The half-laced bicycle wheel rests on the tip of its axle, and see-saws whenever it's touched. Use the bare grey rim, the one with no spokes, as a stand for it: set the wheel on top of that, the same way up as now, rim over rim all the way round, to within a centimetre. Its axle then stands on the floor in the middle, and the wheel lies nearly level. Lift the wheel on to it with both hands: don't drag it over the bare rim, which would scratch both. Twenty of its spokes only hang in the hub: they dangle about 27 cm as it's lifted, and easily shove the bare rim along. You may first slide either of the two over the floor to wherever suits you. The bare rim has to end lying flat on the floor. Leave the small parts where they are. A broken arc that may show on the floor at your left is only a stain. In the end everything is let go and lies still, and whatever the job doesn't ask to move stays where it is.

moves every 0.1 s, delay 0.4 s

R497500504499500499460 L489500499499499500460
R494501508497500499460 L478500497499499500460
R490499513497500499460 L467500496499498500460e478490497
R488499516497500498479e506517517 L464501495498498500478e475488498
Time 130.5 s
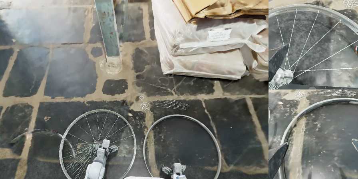C560 R563833305491560579600501510102e584754161 L461833338515562577598503479102e431775192

R489499513498500499491e510514516 L470501496498499501490
R489498513498499499500 L470502495498498501500
R489501513496500499500 L466503494497498500500
R487499517497500499500 L462504494497498500500
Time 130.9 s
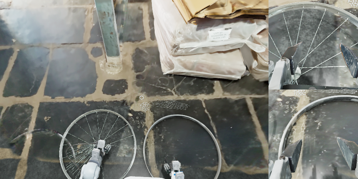C560 R561834307493564576600499510057e584757164 L451833337514563577598501481057e426773191

R491498511e509511515 L475502497
R492500510498500499500e512510517 L476503496498498501500e483490500
R489503511497499498500 L470503495498498500500e479487500
R485501516497500499500 L461504494497498501500
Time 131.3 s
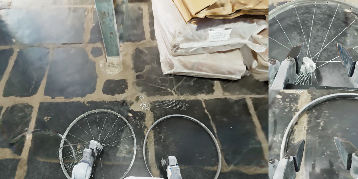C560 R557834312494568573599498510052e585764171 L439833335513565575598501483051e420769190

R491502509 L476504495
R491501510498500499500e509510519 L476504496498498501500
R489504511497500498500e528511533 L471505495498497500500
R485502516497499498500 L461505494497497500500e480485502
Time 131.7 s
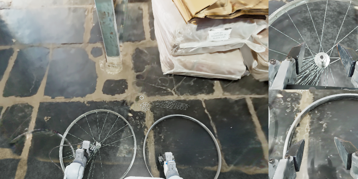C560 R553835317495571570599496510052e586769178 L427834334511567574599501485051e414766190

R490502509498498498500 L476504496e480486503
R490502510499498498500 L475505496498498502500
R487506511497500498500e522506542 L471507494497497500500
R485504516497500498500e522507550 L462507494497497500500
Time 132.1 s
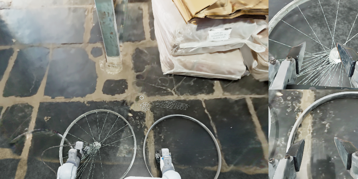C560 R548836321497574567600496509052e590774188 L416835332509569572599500488051e411763190

R490501512 L475505496e484488504
R488503510499499499500 L476507495497498500500e483487505
R485507511497500498500e501507533 L471509494496498500500
R481506514497500498500e502507542 L462510494496496501500
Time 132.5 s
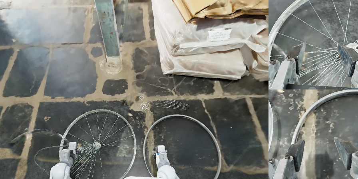C560 R544837325498577564599494509052e599777202 L405837330507571570600500491051e405759191

R490502511 L476507495497497501500
R488505510498499499500 L477508496497497500500e487490506
R482509512497500499500e491506528 L471510497497497499500e484488510
R478509516498500499500e488507533 L462514493495496501500
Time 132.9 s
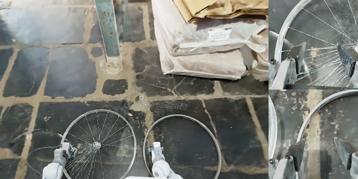C560 R538839329500579561599493510052e600780215 L394839329504574568600500494051e399755193

R487506510 L477510494497497500500
R484508508498500499500 L479510498497497500500
R477512510e486504528 L473515498496496500500e488495514
R470514513498499499500e485503536 L467519497495495500500e486493517
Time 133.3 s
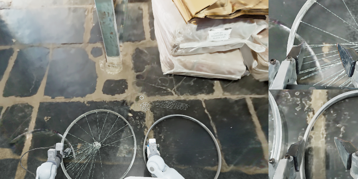C560 R531841334501581559599491510052e597782226 L383842327502577564600499498051e394752195

R486509510 L479513496496497501500
R483510507 L485515497496496500500
R479514506e489500524 L487519498496496500500
R475514506499500500500e490498529 L485519498496496500500e493499515
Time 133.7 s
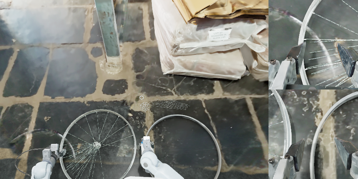C560 R523845337501582557599491511052e592784235 L372847326499580560600499504051e392751199

R484511507 L488516498496497500500e491496514
R491507504 L492509499
R493507501e500495518 L497508499499498500500
R491506502e502493523 L498509499498498500500
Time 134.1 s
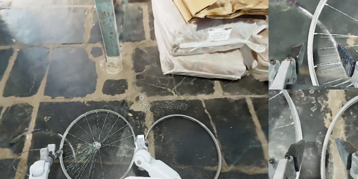C560 R514850340501583556599491511052e587784244 L366854325496583556600499509051e390751204

R493505504 L499510499e495497508
R494505502 L499508500499499500500e493494508
R493505501e498495515 L498507499498499500500
R493504501e500494518 L499506500
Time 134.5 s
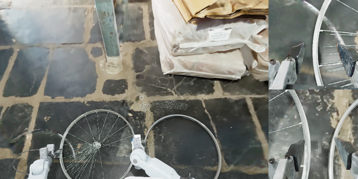C560 R509853341502583556599491511052e585783251 L363858324494585553599500512051e388751207

R496503503 L498505500499499500500
R496504501 L499506499499498500500
R496503500 L500504500e494494506
R498501501e501496510 L501503500e493492506
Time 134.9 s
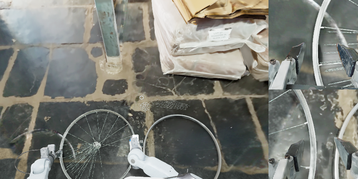C560 R506855342502583556599491511052e584782256 L363861324493586551599500514051e386750210

Re502495510 L498501499
R502499502 L500502498
R502501500
hold
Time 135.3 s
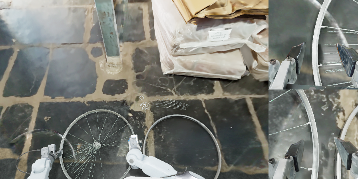C560 R504856342502583556599490511052e583781258 L363863324493586550599499516051e386750211

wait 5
R499508500
R498517500
R498521499
R499520499
R499517499e497498506
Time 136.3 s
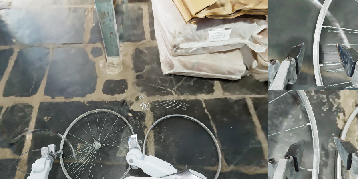C560 R505857342502583556599490511052e584780261 L362863324492586550599500515051e385749212

R498513499e497498507
R498506501
R498505501
R497505501
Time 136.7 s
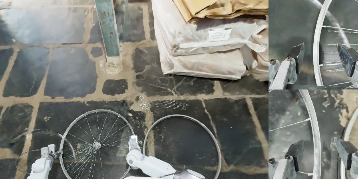C560 R505864342502583556599490511052e583780261 L362863324492586550599500515051e385749212

R498506500
R498507500
R498508500
R497506500
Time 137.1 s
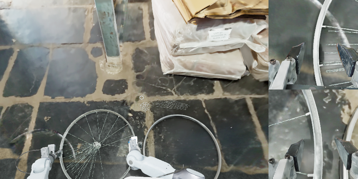C560 R505868342503583556599490511052e582780262 L362863324492586550599500515051e385749212

R498503499
R497501499
R497500499e500498504
R497500499e500498504
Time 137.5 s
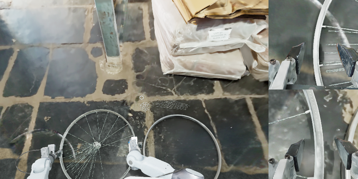C560 R505870342503583556599489511052e581780262 L362863324492586550599500515051e385749212

R498499501
hold
hold
hold
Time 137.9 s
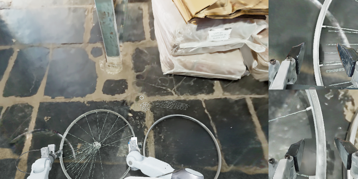C560 R504871342502583556599490511052e581780262 L362863324492586550599500515051e385749212

hold
R500500500499500500460
R500500500499500500460
R500499501500500500461
R500499500500500500480
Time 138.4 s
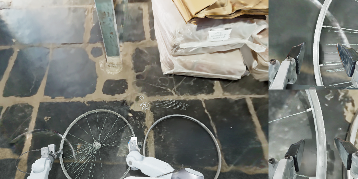C560 R504871342502583556599490511052e581780263 L362863324492586550599500515051e385749212

R500499500500500500489
R500500500500500500489
R500500500500500500489
R501507501498500502490 L499508499
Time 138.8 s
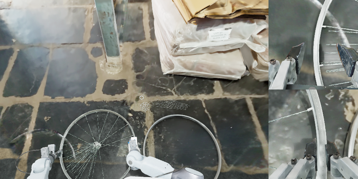C560 R504871342502583555599490511012e581780263 L362863324492586550599500515051e385749212

R502514502497500505490 L499516497500501500500
R502515502497500506490 L500521496
R502511501497500504490 L499520498
R501508501498500503490 L500516500
R501506501498500502490 L500513500
R500504500 L500508500e499500506
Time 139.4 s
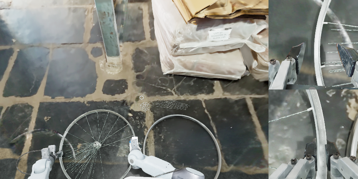C560 R505874342499585553599494512012e582780263 L362867323493586550599500515051e386751213

R500503501499500501490 L500507500e498499506
R500503501 L499506501
R501503501500500502490 L500507501
R501503500 L500507501
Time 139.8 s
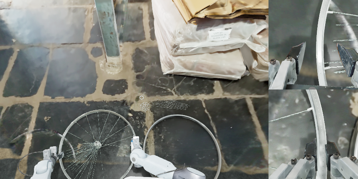C560 R505877342496586551599498512012e583779263 L362873323493586550599500515051e387754215

R501503500499500501490 L500508500
R500503500e502497506 L500506500
R500502501e502497505 L501503500
hold
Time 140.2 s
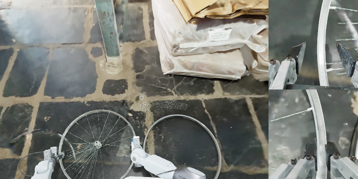C560 R505878343494586550599500512012e583779263 L362876323493586550599500515051e387754217

hold
hold
hold
hold
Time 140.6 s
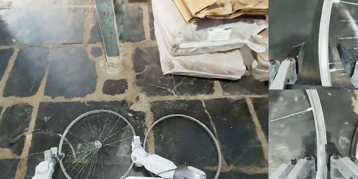C560 R506879343494587549599500512012e584778264 L362878322493587550599500515051e388755218

hold
L500500501500501500460
L500500501500501500460
L499500500500500500460
L499500500500500500479
L499500499500500501488
L499500500500500501488
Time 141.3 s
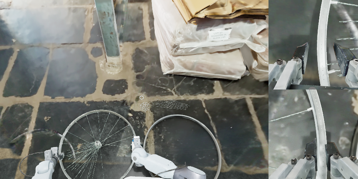C560 R506879343494587549599500512012e584778265 L362878323493586550599499514031e388756218

L499500500500500500488
R501492502 L500492503
R501484505 L500484505
R502471512 L502471513
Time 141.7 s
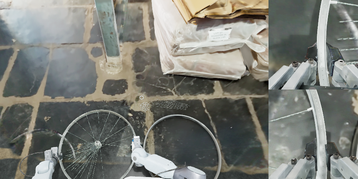C560 R505879343494587549599500512012e584778265 L362878323493586550599500514013e388755218

R504463517 L504462519
R509454520 L509454523
R513450519 L513450524501502500490
R519445520 L518445527502502501490e484474502
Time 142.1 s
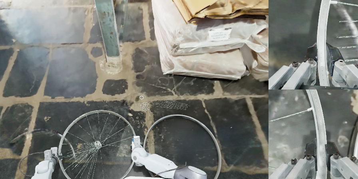C560 R506876342494588548599500512012e585778265 L363875322493587548599500514013e387754217

R522444519 L521443528502502501490e483471505
R527445517 L527446526502503501490
R530446515502501501490 L529447525502503501490
R534449513e536472507 L534450524502503501490e489480509
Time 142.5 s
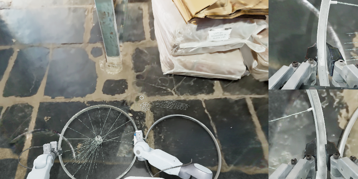C560 R510860348494588548599500512012e592774267 L367859329494588548599499514013e383747216

R536450512502502501490e538467508 L535451524502503501490e488478514
R540452511502502500490 L539455522502504501490
R542455508 L541458521502503501490
R546458507503502500490 L544458522502503501490e494489522
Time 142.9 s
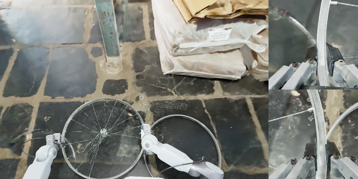C560 R522841353494588547599501511012e603767268 L379839337496588548599499512013e378739217

R548460505503503500490e538461491 L546460521502503501490e491483528
R541468502e533461493 L540468517502503502490
R535473503502502499490 L534476514502503501490
R531479500 L530479513502502501490e499497520
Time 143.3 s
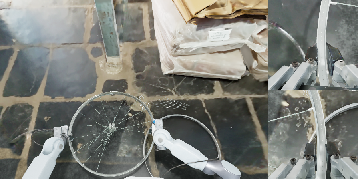C560 R539825355495588548600501508013e617755268 L395824344497588548600499508013e376735223

R521484502 L520484510e497491517
R523484502502501500490e516475492 L522484510502502501490
R527484499501502501490e519470489 L526485509
R536482499 L535482511502502500490e504507521
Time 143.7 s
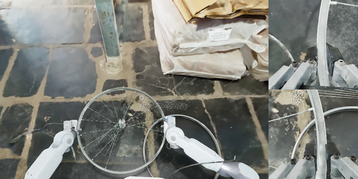C560 R555815355497587548600501504013e630742264 L411814349499588548600499505013e374733232

R523486500 L523485510502502500490e500495518
R523488499501501500490 L522487509502502501490
R527487497501502500490 L526488508501502501490
R537486497501503499490e514474479 L536487508e510514522
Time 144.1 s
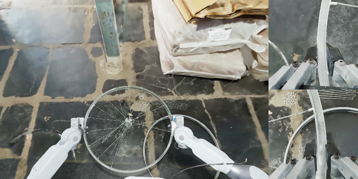C560 R567811355498587549600501502013e636734259 L422810351499588548600500503013e375735238

R524489499e510478487 L523488508
R524491498 L523490508502502501490
R529493495501501501490 L528492507e509507521
R537492494501503500490 L536491506502502500490e510506525
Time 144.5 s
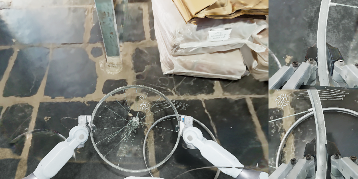C560 R578807353499588548600501500013e641727252 L434807353501588548600499500013e377739246

R524493497 L523491506
R524495497 L523494505501502500490
R530497494501501500490 L530496504e511504523
R537497492501503500490 L537497504501502500490e513503527
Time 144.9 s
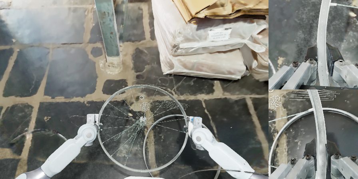C560 R590805351500587549600501497013e645719245 L445805355502587548600500498013e381743254

R524497496 L524495505
R523499495 L523498504502502500490
R528501493501501500490 L528500503e512502521
R536503489500503500490 L536502502501502500490e516501526
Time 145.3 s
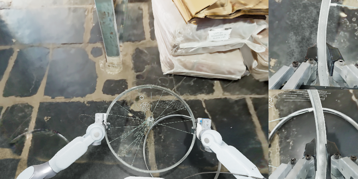C560 R601805349501587549600501495013e647713238 L457804356503587549600500495013e386746262

R523502494 L523498504
R523503494501502500490 L522501503501502500490
R527505492 L527504502e514500520
R535508488500502500490 L535507500500502500490e518499525
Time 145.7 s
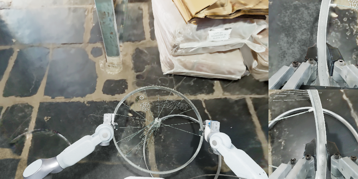C560 R613806346503587549600501493013e648708231 L469805356504587549600499493013e391748270

R523505492 L522503502
R522506492501502500490 L521505501501501500490
R526509491 L525508500502501500490e515499518
R532513487500502499490 L532512497501502500490e518498521
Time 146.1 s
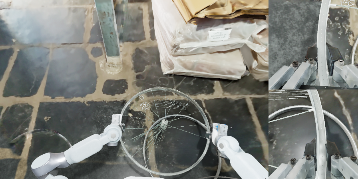C560 R624808342504587549600501491013e648704227 L480808356505587549600499490013e396749277

R521508491 L521506500
R520509492501502500490 L520508500
R523513491 L523512499501501500490
R528518486500502500490 L528518495500502500490e520504513
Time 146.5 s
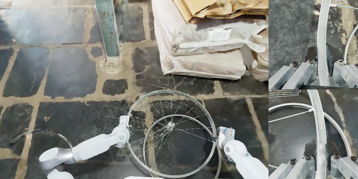C560 R634813338505587549599501489013e648701223 L491812355506587549599499488013e403750284

R519512490 L518513497e513498512
R517512491 L517512499
R520516490501501500490 L520516498502501500490
R524523485 L524522494501502500490
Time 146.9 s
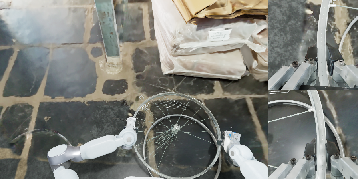C560 R644819333506587549599501486013e648700222 L501817353507587549599499486013e410753288

R515517489 L515516495
R514516490501501500490 L513517495
R515521490 L515521495
R518527485500502500490 L518528490499501500490e517510500
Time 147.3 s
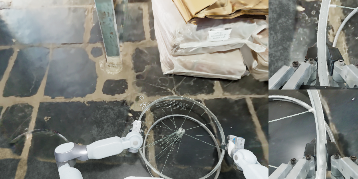C560 R652826329507587549599500485013e648700222 L509825351508587549599500484013e416755291

R512518490 L511519494e511505502
R510518492 L509519495
R511524491 L511524493
R512531484 L511531488500501501490
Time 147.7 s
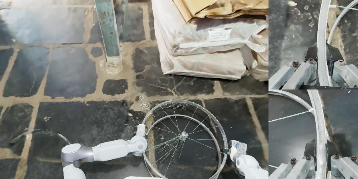C560 R658835324508587549599500483013e648702224 L516833348509587549599499483013e422759291

R507520489 L506521492
R505517492 L504518495
R504517495 L504518496
R503519491500501501490 L503520493
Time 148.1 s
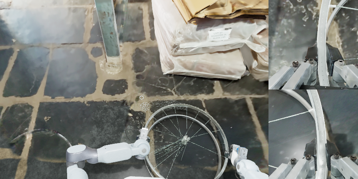C560 R663845319508587549598501482013e648706227 L521843345509587549598499482013e427762290

R503516492 L502516494
R502508497 L501508499e502506494
R501506498 L500506500e501506494
R500506498 L500506500
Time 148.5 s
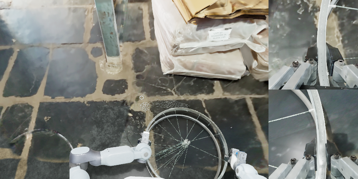C560 R665853315508587549598500482013e648711229 L523852342509587548598500481013e430766288

R500507497 L500506499
R501506498 L500506499
R501505498 L500505500
R501505498 L500505500
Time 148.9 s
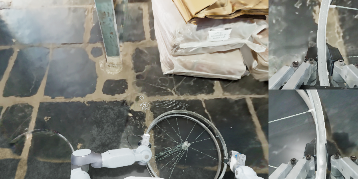C560 R666858313508587548598501481013e647714231 L523857340509587548598500481013e431768286

R500505498e499506496 L500505500
R500503499e499505496 L500503501
hold
R500498501 L500498503
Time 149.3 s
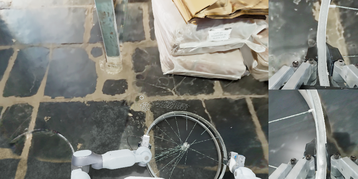C560 R666861312508587548598501481013e647716231 L523859339509587548598500481013e432769285

R500498502 L500498503
R500498502 L500498503
R500498501 L500498503
L500498502
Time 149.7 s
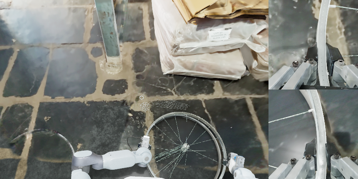C560 R666862311508587548598501481013e647717231 L523861338509587548598500481013e432769284

L500499502
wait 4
R500511502501500499490 L500510502502500499490
R501521503503500499490 L501521503503500499490
R501527500 L499527499502500500490
R502524497501500499490 L500525496
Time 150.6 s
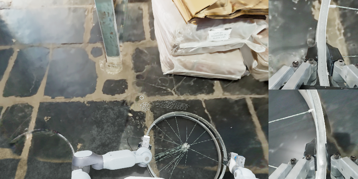C560 R666862312508587549598501481013e647718231 L524861338509587549598500481013e432770284

R502519498 L500519498501501500490
R501515498502500500490 L500515498501501500490
R502512498 L501512497e504506492
R502510498 L501511496501500500490e503506492
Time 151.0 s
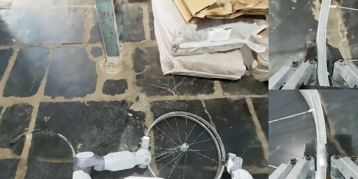C560 R666869313509585552598501481013e645724233 L524868340510585552598500482013e434771283

R502509499 L501510496
R501509499500500499490 L501509497
R501509498 L501509497
R502509498501500499490 L501509497500501499490
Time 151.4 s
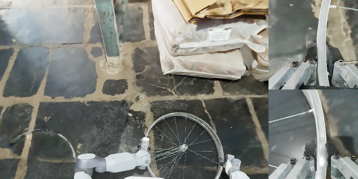C560 R666874313509584554598502482013e644729234 L524873341510584554598500481013e436773281

R502507498 L501507496
R501504498 L501504496
R501501499 L501502496
R502501499 L501502497
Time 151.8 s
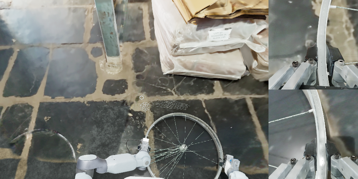C560 R666877314509583555598501482013e643732235 L524876341510583555598500482013e437774280

R502501498 L501502497
R501501498 L501502497
L500502497
L500501497
L500501498
L500501498
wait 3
R500501500500500500534 L500501499500500500534
R500501500500500500534 L500501499500500500534
R500500500500500500528 L500500499500500500528
R499500501500500500509 L501500500500500500510
hold
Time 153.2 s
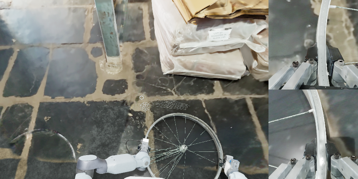C560 R666878313509583555598501482015e642733235 L524877340511583555598499481015e437774280

hold
hold
hold
R499491500 L501490500
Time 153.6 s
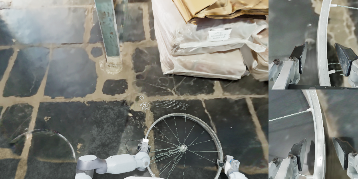C560 R667878313510583555598501482045e642733235 L524877340511583555598500481045e437774280

R500482500 L500481500
R501467501 L502466501
R499457502 L502455502
R497452503 L505449502
R495451503 L505447502e488496500
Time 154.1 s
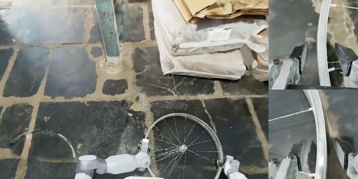C560 R666876313510583555598501482045e643731234 L523875340510583555598500481045e436774280

R494459503 L505455502e491498498
R495467503 L504464501
R495483502 L502481500
R499494502 L501491503
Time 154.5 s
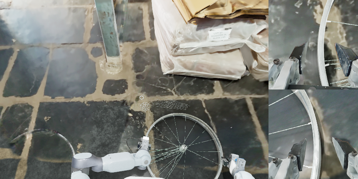C560 R668859312510583555598500481045e647717230 L523859340510583554598501481045e431771282

hold
hold
hold
hold
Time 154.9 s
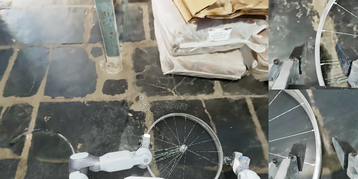C560 R667848313510583555598500482045e648707226 L524847340511583555598499481045e429770282

hold
hold
hold
hold
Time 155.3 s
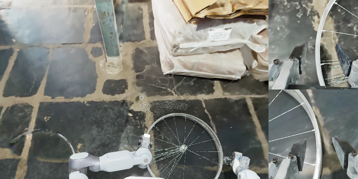C560 R667848313510583555598500482045e648707226 L524847340511583555598500481045e429770282

hold
hold
hold
hold
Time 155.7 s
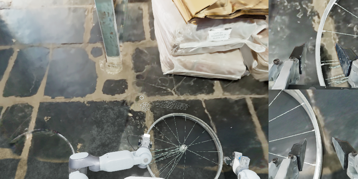C560 R666848313510583555598501482045e648707226 L524847340511583555598500481045e428770282

hold
hold
hold
hold
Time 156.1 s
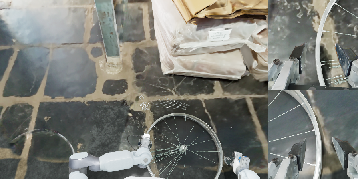C560 R667848313510583555598501482045e648707226 L524847340511583555598500481045e428770282

done
